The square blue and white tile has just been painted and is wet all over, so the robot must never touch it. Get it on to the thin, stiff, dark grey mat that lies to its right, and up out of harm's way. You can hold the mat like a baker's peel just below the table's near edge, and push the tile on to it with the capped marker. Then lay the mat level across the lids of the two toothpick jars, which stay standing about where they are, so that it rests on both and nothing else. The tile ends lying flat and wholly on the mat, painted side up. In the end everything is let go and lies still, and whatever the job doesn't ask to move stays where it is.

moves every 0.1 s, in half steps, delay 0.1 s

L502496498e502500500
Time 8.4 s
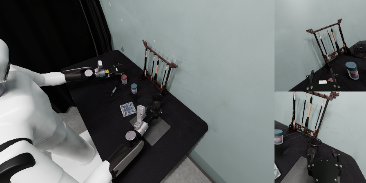C553 R537685350558509581578467447068e449659236 L473677439595504530527538411069e336660393

L509486497497500495500e506498503
L519468493494500489500e511496508
L528452488490498484500e518494513
L537440483488498484500e524492516
L542430478485500481500e527490520
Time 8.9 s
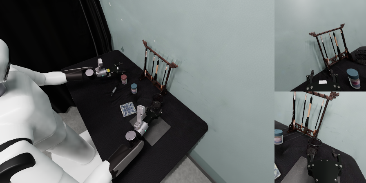C553 R537685350558509581578467447068e449659236 L478669437595497532531528409069e339659395

L544422476481500479500e533486523
L547420473479500479500e537482526
L547420469475500478500e540478528
L546424466473500480500e542474531
L544432464470500485500e542470531
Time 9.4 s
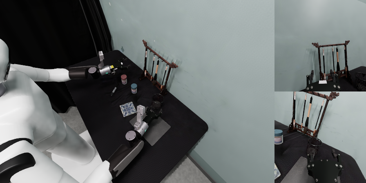C553 R537685350558509581578467447068e449659236 L488651432593488536536501407069e347654401

L542442462469498489500e544466531
L541456460469498493500e546462531
L537472455468500499500e544458531
L531486456467500505500e542454531
L523500455468498511500e540448530
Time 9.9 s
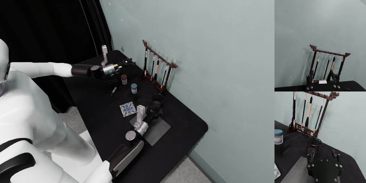C553 R537685350558509581578467447068e449659236 L497645423591498541539470413069e358645409

L515516456469496518500e538446530
L505528456472496522500e534444527
L492540458476496527500e531442525
L479552464479494531500e527440522
L466560471480492535500e525438520
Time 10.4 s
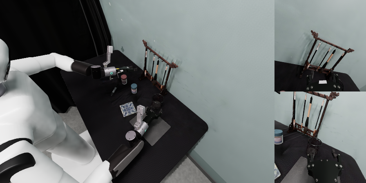C553 R537685350558509581578467447068e449659236 L496656413585530543552458426069e366632415

L453562477484490538500e522438517
L440560485488488539500e518440515
L429558491492488539500e514442512
L419556498494486540500e510444512
L417548503494486540500e509448509
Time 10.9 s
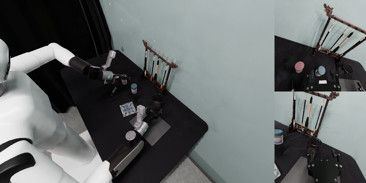C553 R537685350558509581578467447068e449659236 L479674409563563546573472438069e370618419

L416540507497486536500e507452507
L418530510499486532500e503456505
L422524508499488530500e503462505
L432516510500490526500e502468502
L444512510501492520500e500474502
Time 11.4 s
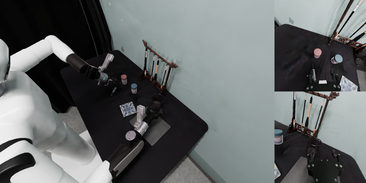C553 R537685350558509581578467447068e449659236 L459683410536579549585494448069e372608420

L458508508500494514500e500480502
L475502504501496508500e500488500
L491498505e500496500
hold
hold
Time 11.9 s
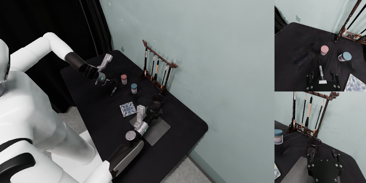C553 R537685350558509581578467447068e449659236 L453684411529581550587500451069e372606420

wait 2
R506506499492506513500 L498530498489494504492
R514512500486512526500 L499560496478486511492
R516502500485514530500 L498576498474482512487
R518500503485514530500 L501574496474482510491
R517498505483512530500 L498576498474482512487
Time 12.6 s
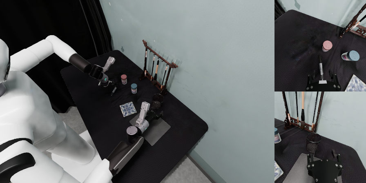C553 R539690349561532572579477443068e451659238 L453696411517591538592499461055e373611419

R519498505483512530500 L499576496472484512491
R521494505486514528500 L497550495483488507494
R521496505486514528500 L497520495493494503500
R519500507485514530500 L503502496e495522495
R524500504485516530500 Le493522495
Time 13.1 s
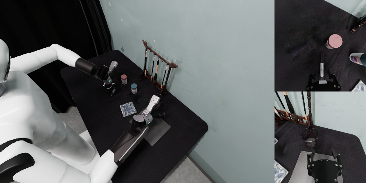C553 R543693349556560557576489436068e457658248 L453706410510595529595500467046e374622417

R521500505485516530500 L499504496
R521500505485514530500
R523508508486512528500
R525514508488512525500
R519526511494508515500 Le494516497
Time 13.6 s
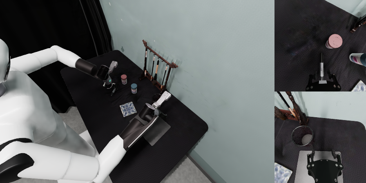C553 R548698349543581541569499428068e464654262 L453706410510595528595500468046e373624416

R513528510499504506500e518482513 Le494516497
R507532507e514486498
R508526499
R506520501
R504516501
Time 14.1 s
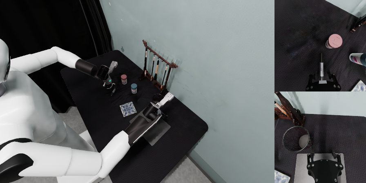C553 R549704351542581540568500427068e467651266 L452706410509596528595500468046e372625416

R504514501
R504514503
R503514505e512488502
R503514505498500502500e514486500
R506506499
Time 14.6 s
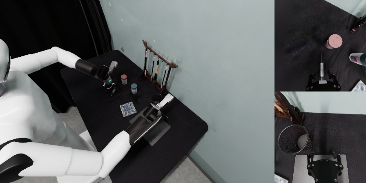C553 R549708351541582540569501427068e468650266 L452706410509595528595500468046e372625416

R504498499
hold
hold
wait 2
R502506498
R502512498
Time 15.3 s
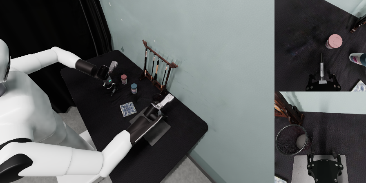C553 R550708351542582539568500427068e469649266 L452706410509595528595500468046e372625416

R503514496
R503512496
R502514498
R503514496
R503514496e507492495
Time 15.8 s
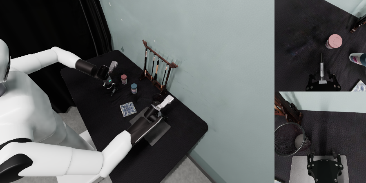C553 R550711350541582539568500427068e469649266 L452706410509595528595500468046e372625416

R502514498e509492495
R507512495
R504510499
R502510500
R500510502
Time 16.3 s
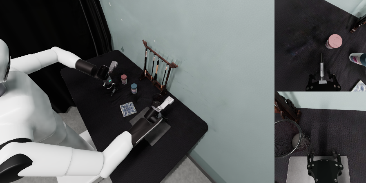C553 R551714350541582539568500427068e470648266 L452706410509595528595500468046e372625416

R500510502
R500512500
R498516498
R500500500500500500500
R500500500
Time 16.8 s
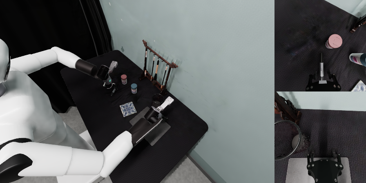C553 R552714351542581540568501427068e470648266 L452706410509595528595500468046e372625416

hold
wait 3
L500506500
L500512500496500501500
L500512500
L500512500496500501492
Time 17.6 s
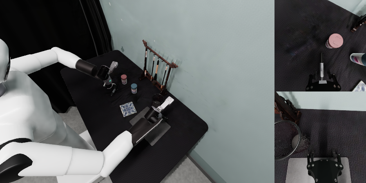C553 R552714351542582540568501427068e470648267 L452708410509596527595501468046e372626415

L500514498496502501492
L500512498496500501494e495520493
L500512500496500501495e495522493
L501516496494500501500
L498514500
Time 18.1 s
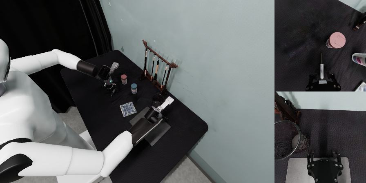C553 R552714351542582540568501427068e470648267 L452711410508597523594500467036e372629414

L500512498496500501500
L500514498
L500512500
L500510500e495518493
L500508500e495520493
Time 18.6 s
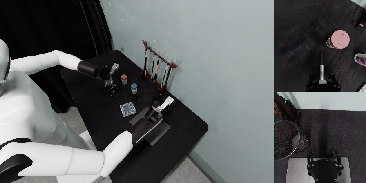C553 R552714351542582540568501427068e470648267 L453713410507597522594501467036e372630414

L499510496
L500508498
L500500500
L500500500
hold
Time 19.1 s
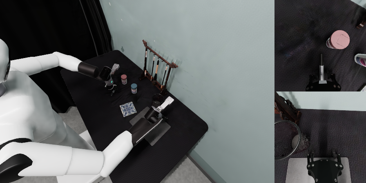C553 R552714351542582540568501427068e470648267 L453714410507597522594500467036e372632413

hold
L500500500500500500489
L500500500500500500489
L500500500500500500468
L500500500500500500474
L500500500500500500485
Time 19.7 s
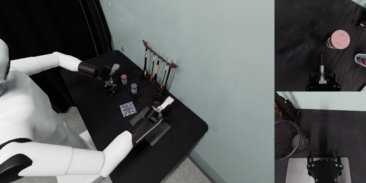C553 R552714351542582540568501427068e470648266 L453714410507597521594500467016e372632413

L500500500500500500485
L500500500500500500485
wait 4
R495502495 L500488500504500499490
R491504493 L500476500509500495490
R481504481 L502468500511502496490
R474504470 L500470502511502496490
R466504458500504500500 L504468503511504496490
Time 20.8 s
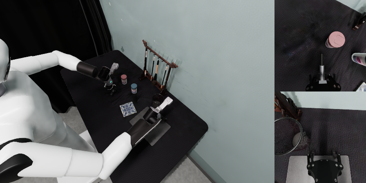C553 R548714349542581540569500427068e467651262 L453709410510596527594500466016e372630414

R461504452 L504470501511508494490
R455506451500506500500 L507470497511510494490
R455506449500506498500 L505470495511510494490
R453506452502506498500e467514436 L509470495513510494490
R453506450e471508437 L509470495513512494490
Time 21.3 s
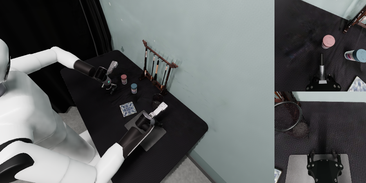C553 R539714338545580539565500424068e460656250 L455702409517592535591499459016e372624416

R455506449500504500500 L509470493513514494490
R453506450500506500500 L509470493511514494490
R451506452 L509470493511514494490
R448506454500504500500 L509470493513514494490
R451506452500504500500 L509472491513514494490e507468505
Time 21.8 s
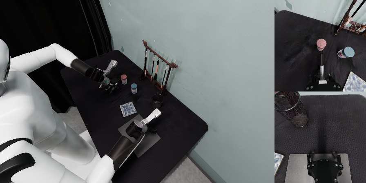C553 R528714327548579537562500421068e451658237 L458695407527587542585499448016e372620418

R448506454502504500500e469488441 L509472493511514494490
R448506454e471484441 L511474492511514492490
R448506454498502498500 L511478492509514491490
R448506456 L510484489507514491490e501472506
R446506455500504500500 L509486491507514491490e501466506
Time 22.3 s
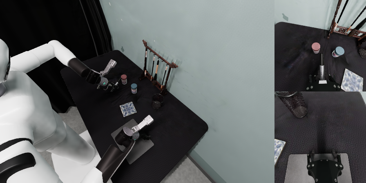C553 R516714318550578538560500420068e443656224 L460690404538580545578498438016e372615419

R446506453 L511488494507516491490
R444506455 L511492492505516491490
R446506455500502500500 L509496491503516492490
R446506457 L510498489503516492490e495480505
R444506457 L509500491503516490490e495476503
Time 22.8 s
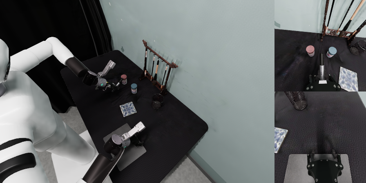C553 R504714309552577538558501418068e434651213 L464688401551575542568495427016e371611420

R444506455500500500500 L511498492503516490490
R444506457 L509498491503516490490
R442506457 L510498489503516490490
R444506459498500500500 L508502489502516490490
R445506459 L510502489502516490490
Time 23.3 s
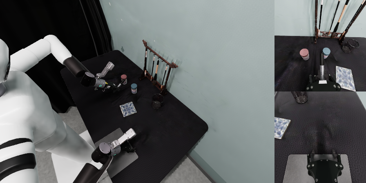C553 R492714300554575538558500418068e426642204 L468687398564568535555491417016e369609421

R449506464 L507504491503514492490
R454506467500498502500 L508502489503514492490
R471500477500498500496 L510502489502516490490
R484494485 L509502491502516490490
R491478493496498497486 L507502493501514492490
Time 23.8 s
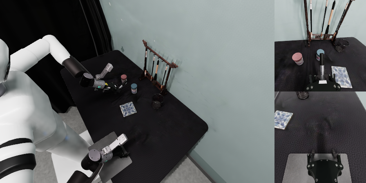C553 R484714294554575539558500419066e422634198 L471687395574562527542489410016e366609421

R495462495497494495488 L509502491503514492490
R487466494496484485490 L509502491503514490490
R478478487491476476500 L509504491502516490490
R467492481487472478500 L507504493502516490490
R464494482489472478500 L509502495503514490490
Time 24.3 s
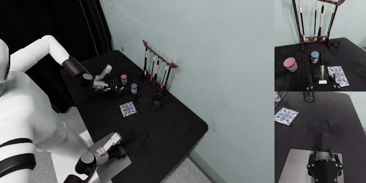C553 R481708291559569542568486428052e424625194 L474687392582554516527487405016e365610422

R466492483489472476500 L509502493503514492490
R464494482489472478500 L509502491503514492490
R465496480489472478494 L509502493503514490490
R467496481487472476494 L509502493502516490490
R467496479487472476494 L509504493502516490490
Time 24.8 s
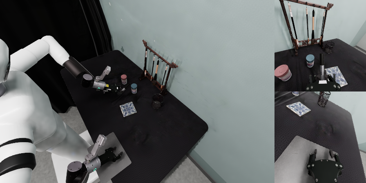C553 R474705287562560551578463450047e430614192 L477687388588547505512488401016e364611422

R468494481489472478500 L511502496503514490490
R467494481489472478500 L509504491503514490490
R468494481489472476500 L512502488503514490490
R468496481489474476500e543478511 L510504487503516492490
R468494481489474476500e551482514 L512502488502516490490
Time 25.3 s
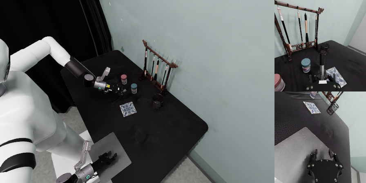C553 R466703282561550562575439475045e438607193 L480686385592538492496491401016e364612422

R468492485489472476494 L511500492502516490490
R470492483487472476494 L510504489503516492490
R470494481487472478494 L512502490503516490490
R470494483489472476500e542490518 L512502488503516490490
R468494481489472476500 L512502490503514490490
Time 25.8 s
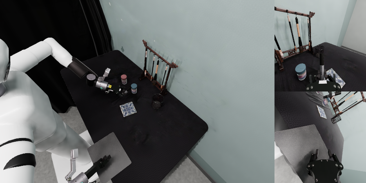C553 R459701278555545570565424497038e444604195 L483686383593531481482494402016e366614421

R470494481490472474500 L512502488503516490490
R470500473494478471500 L510504487502516490490
R464510458497482469500 L512504490502514490490
R465516452497486465500 L509506491502512490490
R466514454498486463500 L507506491502512490490
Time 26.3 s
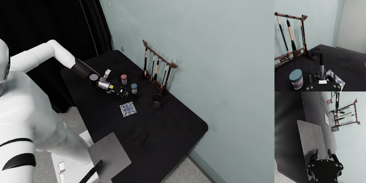C553 R450701270550534579540409513038e440607194 L486687380592523469469498405016e369618419

R466514454499486465500 L505510493500510490490
R466514454499486465500 L505512493500510488490
R473524462501490470500 L501518496498506488490
R482530473504494476500 L498522500498502490490
R494522485504496484500e439534501 L496520499497500493490
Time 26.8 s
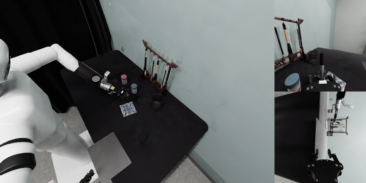C553 R441706260548520585512402516038e426615191 L486690379592514463462500407016e372623417

R501520494505498491500e443530503 L496514497497500493490
R509520495505502493500 L498510498497500495490
R506520499507502495500 L498510498499500496490
R508516503507502497500 L500506500
R506514503505500497500e466524509 L498506500498502498490
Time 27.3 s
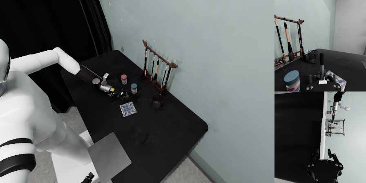C553 R440712258549515586508401513038e415623193 L486692379592509463462501407016e372628415

R505512505505500497500e460522510 L498504498
R510512500505504497500 L500504500499500496490
R506512499505502497500 L500504498
R510506502 L500504498
R512500500
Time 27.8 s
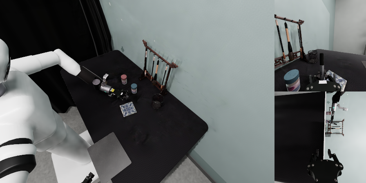C553 R439715259549512587506401510038e407627195 L485694379592507462462501408016e373630414

R510496502
R508496501
R508496501
R506496501
R504498503
hold
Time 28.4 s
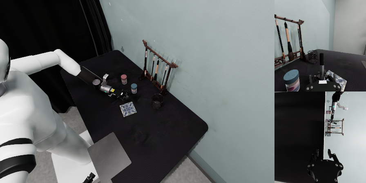C553 R440715259549511587505401510038e406628195 L485693379592507462462500408016e373630414

hold
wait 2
R505500521505500497500
R511500536509500495500
R510500540509500495500
R510502530507500497490
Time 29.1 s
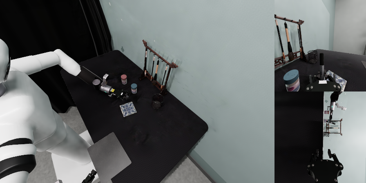C553 R442714264549505587503400505038e405631197 L485693379592507462462500408016e373630414

R508502526504500499490e480516511
R507502521504500499493e476514513
R509500509
R507502509502502498491
R507502509502500498491
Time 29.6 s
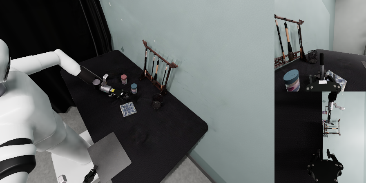C553 R444714269549502587501400501026e403635199 L485693379592507462462500408016e373630414

R506502513502500498494
R504502513e484510510
R502502510e480510509
R504500503502502498480
R498502500500500500480
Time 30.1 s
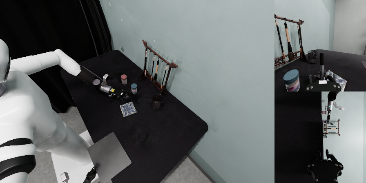C553 R446714271549499587500400499012e401636201 L485693379592507462462500408016e373630414

R498504500500500500488
hold
hold
hold
hold
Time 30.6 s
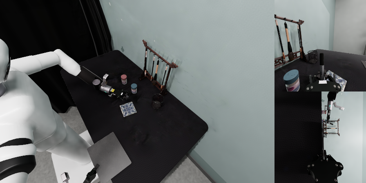C553 R445714271549500587500400500002e400635200 L485693379592507462462500408016e373630414

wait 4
R478484487497500504498 L498508502
R455468475495500505498 L495516503
R450468468495500507498 L495518505
R446476472493502509498 L499516504
R439478473493502509498 L502514502
R439482475493500509498e467454493 L500512500
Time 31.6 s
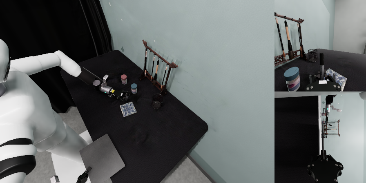C553 R433708266550506587506400504003e397626197 L485697380592507462462501408016e373632413

R437482476492500511498e468454495 L500508500
R441482475492502511498
R443484477493500509498
R464490486495500505498
R469492489497500506498 Le490508500
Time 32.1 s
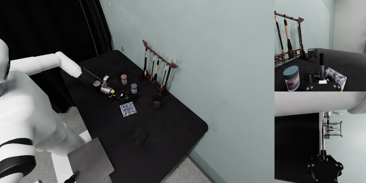C553 R420705261548515586513401509003e392616195 L485698379592507462461501408016e373633412

R469490491 Le490508500
R469490489497500504498 L499500506
R475494490497502504498
R479494493497500504498
R481494495
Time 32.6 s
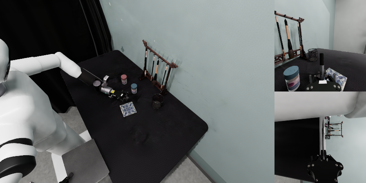C553 R414703259548517586516402511003e390613195 L485698380592507462462500408016e373634412

R484494496497500504498
R485496494
R485496494
R489496494
R492498497
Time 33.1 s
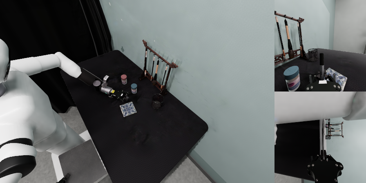C553 R411702258548518586517402511003e390611195 L485698380592507462462500408016e372634412

R496500497
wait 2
L498506500
L500512500
L500510500
L502508498
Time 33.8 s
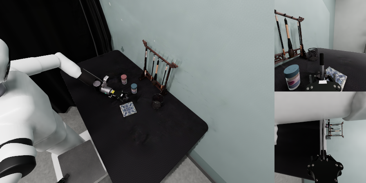C553 R411702258548519586517402512003e389611195 L485700380592507462462500408016e372635411

L502508498
L502510498
L502508498
L502512498
L500500500
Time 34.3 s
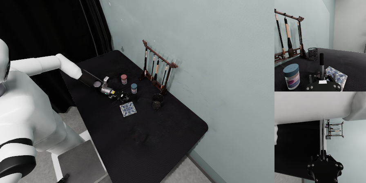C553 R411702258548519586517402512003e389611195 L485700380592506462462501408016e373636410

L500500500
hold
hold
hold
R500506500498500502498 L520504477
R500512502 L537504453
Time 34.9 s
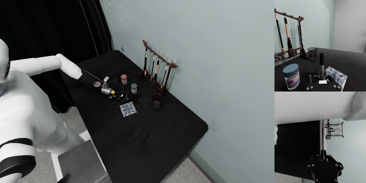C553 R411702258548519586517402512002e389611195 L486700380593507463463501407016e375637409

R502510502 L534504447
R504512503 L533504442
R504514503 L537504441
R504512503 L528502448
R503512505 L523502445
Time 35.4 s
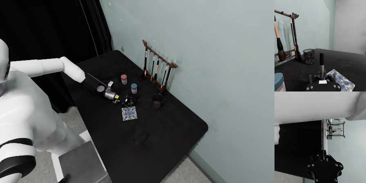C553 R411705258548520585518402513002e389613195 L495701366592507462462501408016e382639404

R503514505 L527502439
R503510505 L521502442
R504504503 L515502440498504500490
L516502438500504500490
L511502439
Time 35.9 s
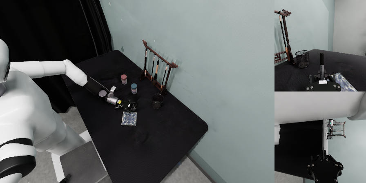C553 R411707258548520585518402513002e389615196 L501701354592507462461501408016e387640399

L507502440498508500490
L505502442498510500490
L503502438500510500490
L502502462
L498502471500504500490
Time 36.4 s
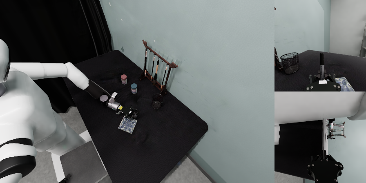C553 R411707258548520586518402513002e389615196 L502701342590506456456501410016e391642395

L496502471500506500490
L495502467500506500490
L496502471
L498502475500504502490
L496502475498506502490
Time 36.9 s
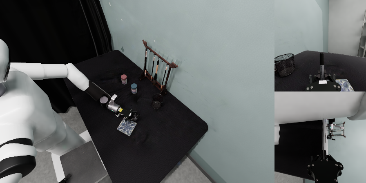C553 R411707258548520586518402513002e389615196 L502701337588506454453501411016e392642393

L495502477
L497502479500504500490
L497502479
L496502485
L497502491
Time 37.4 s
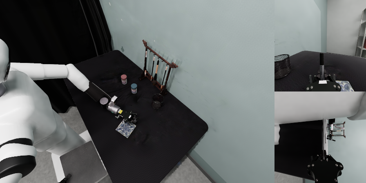C553 R411707258548520586518402513002e389615196 L501701334587506451451501413016e393642392

L497502491
L499502494
L497502493
L499502496
L499502496
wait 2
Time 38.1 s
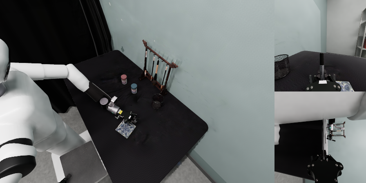C553 R411707258548520586518402513002e389615196 L501701333587506451451501413016e392642393

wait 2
L471502490500508500490
L442502481500516500490
L455502491500512500490
L459504492500512500490
L446504480502518500490
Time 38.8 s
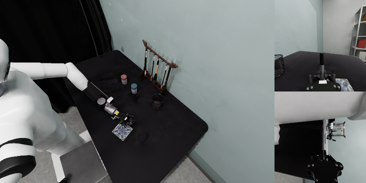C553 R411707258548520586518402513002e389615196 L491701328581505441441500419016e390641396

L441504465502522502490
L446504455502522502490
L454504446502520500490
L458504443500520500490
L473504462500514502490
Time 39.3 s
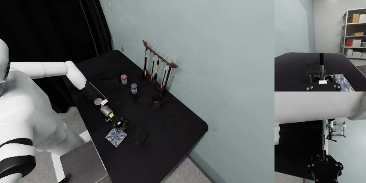C553 R411707258548520586518402513002e389615196 L480701317570506429429501430016e390640397

L475504464502512502490
L475504464502512500490
L474504460502514500490
L483504477500508502490
L487504482500506502490
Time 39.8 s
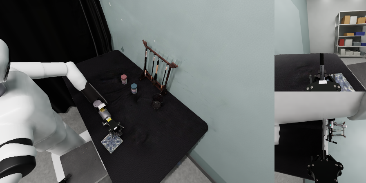C553 R411707258548520586518402513002e389615196 L475701309563506423423501437016e391640396

L487504482500506500490
L483504479502508500490
L486504484502506500490
L488504486502506502490
L488504486
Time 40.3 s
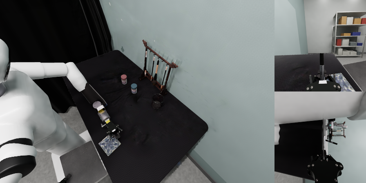C553 R411707258548520586518402513002e389615196 L472701305560506420420501440016e392640395

L490504488500506500490
L490504488
L495504493
L496504497
L496504499
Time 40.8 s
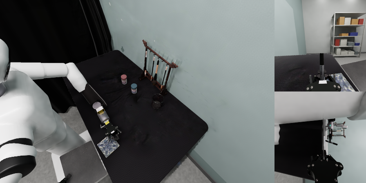C553 R411707258548520586518402513002e389615196 L471701303558506419418501442016e392640395

L496504499
L498504500
L498504500
L498504500
L498504500
L479504491502504502490
L460504482502506502490
L453504477502508500490
L457504477502506500490
L460504474502506502490
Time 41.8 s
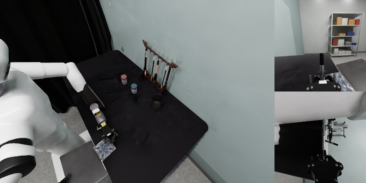C553 R411707258548520586518402513002e389615196 L462701297554506416416501446016e391641395

L462504468500508502490e486512502
L465506466500508500490e486516498
R500498500 L467506467500506502490
R500496500 L465506464502506502490
R500496500 L461506462502506500490
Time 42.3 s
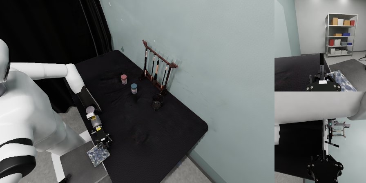C553 R411707258548520586518402513002e389615196 L455701289549506413413501451016e390643395

L461506466502506502490
L462506472502506502490
L467506479502506500490e484514502
L470506483e481516503
L477504492500502502490
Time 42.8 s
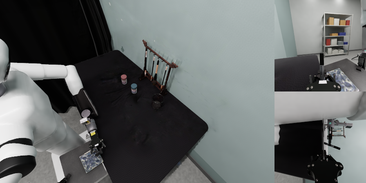C553 R411707258548520586518402513002e389614196 L446701282545506411411501455016e389644394

L477504494
L475502494502504502490
L473498492
L479494495500504500490
L482494497
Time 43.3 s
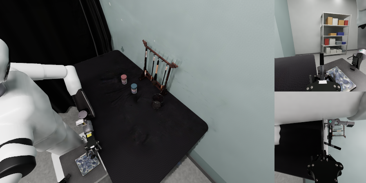C553 R411707258548520586518403513003e389614196 L440701279542507410409500458016e387645395

L493490503e486502510
L499486504e488500510
L509480507
L511478508
L513478508
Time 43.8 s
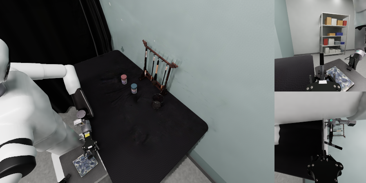C553 R411706258548520586518402513002e389614196 L438698279541507409409500459016e386644397

L515480510
L515480510
L515480510
L513480508
L511486508
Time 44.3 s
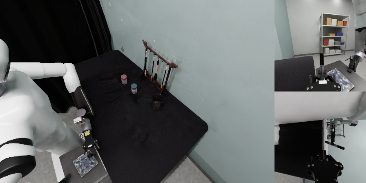C553 R411706258548520586518402513002e389614196 L439695280541507409409500459016e386643398

L511492506
L509494505
L509494505
L509494505
L509494505
L507496505
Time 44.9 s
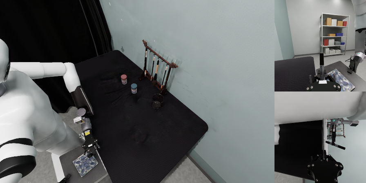C553 R411706258548520586518402513002e389614196 L440694280541507409409500459016e386642399

L504498503
hold
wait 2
L512498530504490503490
L522496558507480507490
L524494568509478509490
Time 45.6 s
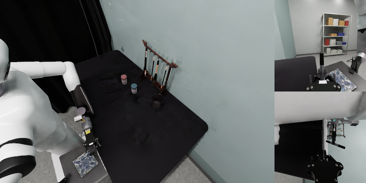C553 R411706258548520586518402513002e389614196 L443694286548510413412499452016e384640402

L522492566509478509490
L524492568509476509490
L522492566509476507490
L520492566509478507490
L522492568509476509490
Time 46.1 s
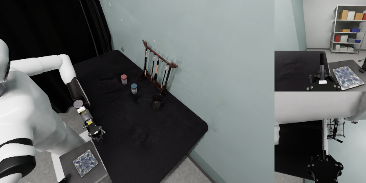C553 R411706258548520586518402513002e389614196 L449692303563521425424497435016e377633410

L522492566509478507490
L521492564509478507490
L524494568509476509490
L523492564507478507490
L522490566509478507490
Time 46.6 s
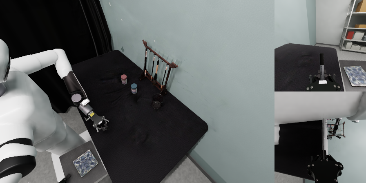C553 R411706258548520586518402513002e389614196 L455691320575531442440497420016e370627416

L522492568509476509490
L523490564509476507490
R500494502 L518494566507474509490
R502490502 L516496569504472513490
R502490500 L511496550503480509490
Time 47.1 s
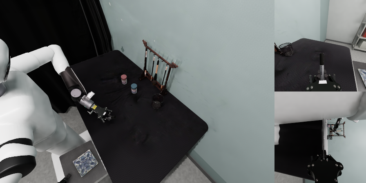C553 R411706259548520586518402513002e389614195 L460690338583543463460498408016e366622419

R502488498 L504498541500478510490
R502486498 L495506548496470516490
R504484501500500498498 L492504551493468517490
R506486503501500496498 L492506551493468517490e491494503
R511486506 L494506552493466517490e498494502
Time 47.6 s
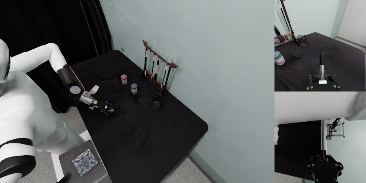C553 R411703259548519586517402512002e390612195 L459691351583553483486491401016e362621420

R515486508503500496498 L494504552495466517490
R519486509 L494502552495468517490
R519486509503500496498 L494502552494468515490
R521486511503500494498 L496504554494466515490
R521488511 L494506552493466517490
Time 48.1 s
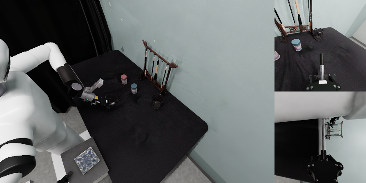C553 R415700261548516586515402510002e391611194 L457693365575566505519486403016e362620420

R524488514503500494498 L496504550495466517490
R526486514505500495498 L498504552495466517490
R528488516505500495498 L498502550494468515490
R530488517503500494498 L500502553494468515490
R528488518 L498504552496466516490
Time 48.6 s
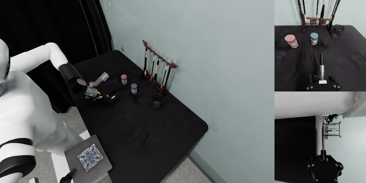C553 R421698265549513586511401508002e392611194 L455695379559578522550487414016e364620420

R528488518503500494498 L500502555496466516490
R528488518505500495498 L498504552493466517490e529478498
R528488518503500494498 L500502555496466516490e531474499
R529488521 L501500557498468516490
R529488521503500496498 L498504556495466517490
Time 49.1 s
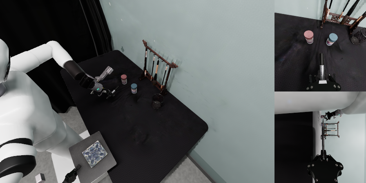C553 R427696269549510586508401506002e393612194 L453697393536587533575493435016e369618419

R529488525505500497498 L499508557494466515490
R528490531 L502512555494466515490
R528490531503498496498 L502532551490468513490
R528488529 L505550545484472510490
R521492519 L499544530487480508490
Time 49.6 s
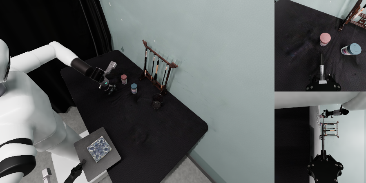C553 R433695275549508587507400505002e395614193 L453703406515593532591499459016e373619418

R521492523503500496498 L501540522489486506490
R524492528 L502546514487490504490
R529488535 L498546512489492504490e498542488
R531488535503500496498 L498540502491496505490e496544485
R531488535 L499526492493500503490
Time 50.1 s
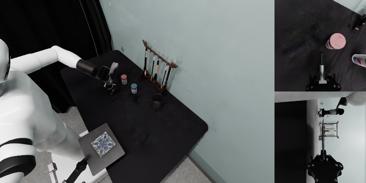C553 R439693283549507587506400504002e396616194 L453713411509597524595499468016e373625416

R531490535 L499514494
R531490535503500496498 L501504496500502500514
R531488535 L501504496500502500513e495520493
R529488535 L499504496500500502523e493524491
R529488535503500496498 L497506491498500502515
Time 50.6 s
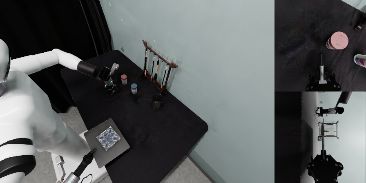C553 R445693290549506587505400504002e397620194 L453714410508597524595500467031e373628415

R529490535 L500474498511500496509
R529490537 L497444504523500493500
R535486548505500497498 L497440506519506493500
R544484557505500497498 L496450514515512494500
R549482562505500497498 L489460519513510494500
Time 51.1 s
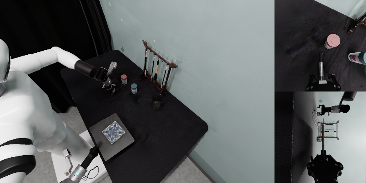C553 R453692300549504587503400503002e399626196 L452705411514593535593500464039e371624417

R530484541 L494474511509506495500
R526486542 L489480517505512497500
R530490555502500498498 L482478524505520497500
R538482569505498495498 L477472531505522497500
R531482574505496495498 L477474529505522497500
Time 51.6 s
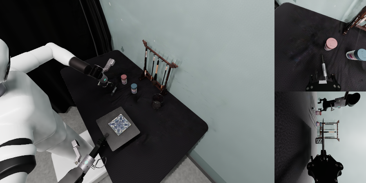C553 R462690314549503587502400502002e402637201 L448699415523591535586498449039e362619421

R523486576 L477472531505522497500
R519488578502496498498 L475474531505522497500e443470514
R513488548e520530517 L486480524505512497500e467478507
R513488547e523530520 L486480524507514497500
R511494560500496500498 L486476524507520497500
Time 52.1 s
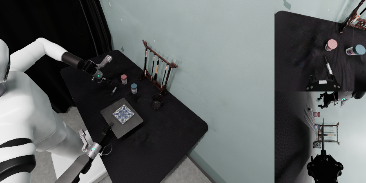C553 R465689327547502588501400502002e406646207 L444695419530590533577497437039e351613423

R515490577502494498498 L477474533507522497500
R511488548 L486480524505514497500
R513490548502496498498 L484480526505512497500
R513494563 L484476526507520497500
R517488577502496498498 L476472535507522497500
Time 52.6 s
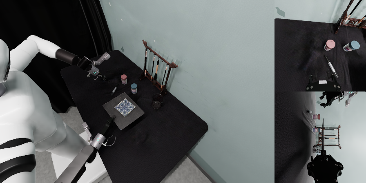C553 R468689342544503590502400502002e410654214 L439691423537588529566497425039e340610423

R511488548 L486480524505512497500
R511490548502496498498 L486480528507512497500
R511494562 L484476526507520497500
R515490577502496498498 L474472537509522497500
R511488548 L484480528507512497500
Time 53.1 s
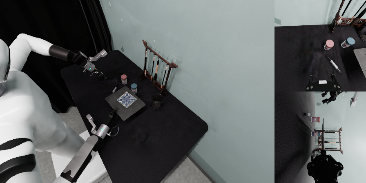C553 R470688357541502591502400502002e414662225 L435686428544587523551497414039e330606422

R513490548502496498498 L484482528506512499500
R513494563 L482476528507520497500
R515490577502496498498 L476472539509522497500
R509488548 L483480532508512499500
R507492548 L483478534509512497500
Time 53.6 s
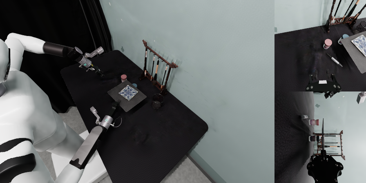C553 R473687370538501592501400501002e418668237 L430683432549585518539497408039e320604419

R505498561 L478472535507522495500
R504496565500498498498 L474472540509520497500
R500496567 L480474541509508497500
R495500572 L484472538507502497500
R493498558502502500498 L487478534506500499500
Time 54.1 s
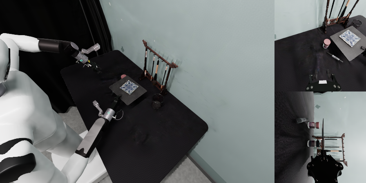C553 R473688385538502593501400502002e421671248 L426678436554583512525497403039e314602416

R496496554 L487478534506500499500
R496502554e525502546 L487478532506502499500
R494500556e530500543 L486478536506500499500
R497494534 L490484527506498499500
R498494528502502498498 L492486525508498499500
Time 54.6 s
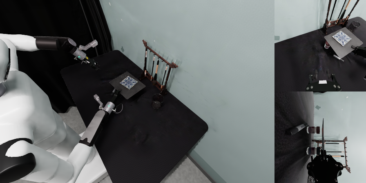C553 R472689397538501592501400501002e424672259 L423675440555583511524497403039e311602414

R498498526 L492486523506500499500
R494498529e521496523 L495484521
R498496524e528496516 L492486525506500501500
R499496520 L493488521508500501500
R500496516 L495490521508498501500
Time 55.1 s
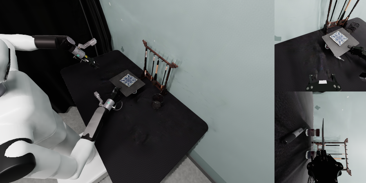C553 R471690402540501592501400501002e427672264 L422673442556582511523497403039e310602413

R498496516 L495490519506498501500
R500496516e518496513 L495490519
R500496514e523494512 L495490521506500499500
R500496510 L495492519506500501500
R499496504 L495492517506498501500
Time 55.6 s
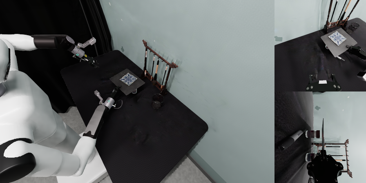C553 R471690405540501592501400501002e430671267 L421672443557582511523497403040e309601413

L498494514506498501500
R500496500 L498494514506498501500
R500496500 L498494514506500501500
R500496500 L498494514506500501500
R500496500 L499498508
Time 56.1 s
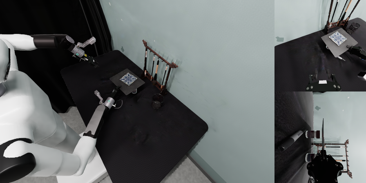C553 R471690405540501592501400501002e430671267 L421671444557582512523499403040e309601413

L497500506
hold
hold
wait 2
R500506500
R500512500
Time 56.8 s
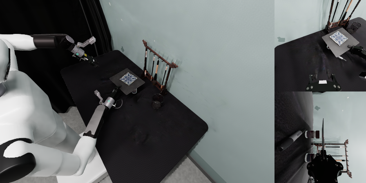C553 R471689405540500592500400500002e430671267 L421671445556582513523500403040e309601413

R500516502498502500498
R500514502
R498512502e517496505
R498514502e522494503
R500514502
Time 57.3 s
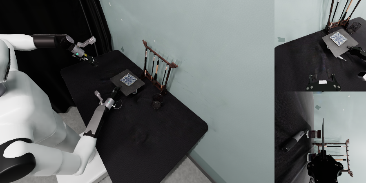C553 R471693405541501591501400500002e431671268 L421671445556582513523500403040e309601413

R502514502
R502514500
R500516500
R500500500500500500498
R500500500
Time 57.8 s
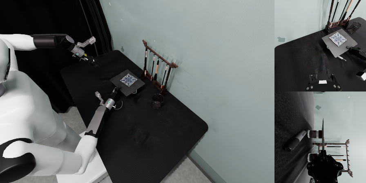C553 R471694405541499591499400500002e432670269 L421671445556582513523500403040e309601413

hold
hold
hold
R500504500500500500514
R500504500500500500512
R500504500500500500510
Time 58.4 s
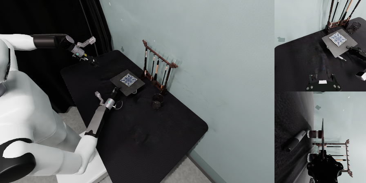C553 R471693405541499591499400499012e432670269 L421671445556582513523500403040e309601413

hold
hold
hold
hold
R500500500500500500515
R500500498500500500515
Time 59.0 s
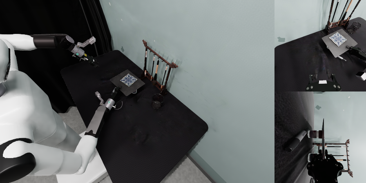C553 R471694405541499591499400500018e432670268 L421671445556582513523500403040e309601413

R494500487500500500511
R490500474
R479504454e506500450
R473504441e505500438
R466502434
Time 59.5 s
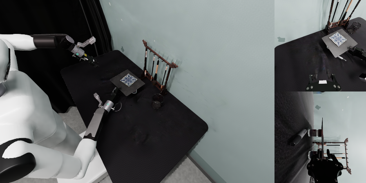C553 R468693398541499591499400499028e432671261 L421671445556582513523500403040e309601413

R468500434
R475502450
R481460463
R484416471
R489430482
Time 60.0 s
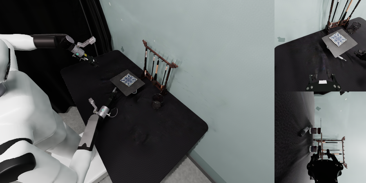C553 R463686387541500591500400500028e432670249 L421671445556582513523500403040e309601413

R493476493
R499506496
R498504498
R498504498
R498504498
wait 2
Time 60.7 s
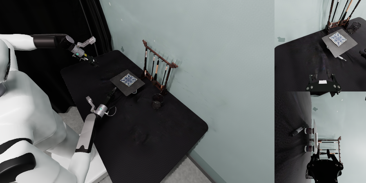C553 R462682386541499591500400499028e433669246 L421671445556582513523500403040e309601413

hold
hold
hold
hold
hold
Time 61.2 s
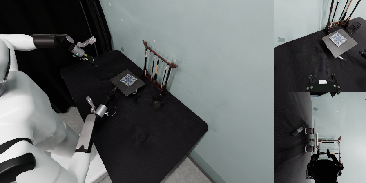C553 R462683386541499591499400499028e433669246 L421671445556582513523500403040e309601413

hold
hold
hold
hold
hold
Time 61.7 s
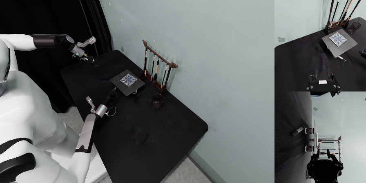C553 R462683386541499591499400499028e433669246 L421671445556582513523500403040e309601413

hold
hold
hold
hold
hold
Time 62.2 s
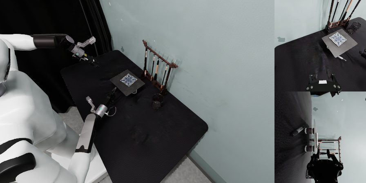C553 R462683386541499591499400499028e433669246 L421671445556582513523500403040e309601413

done
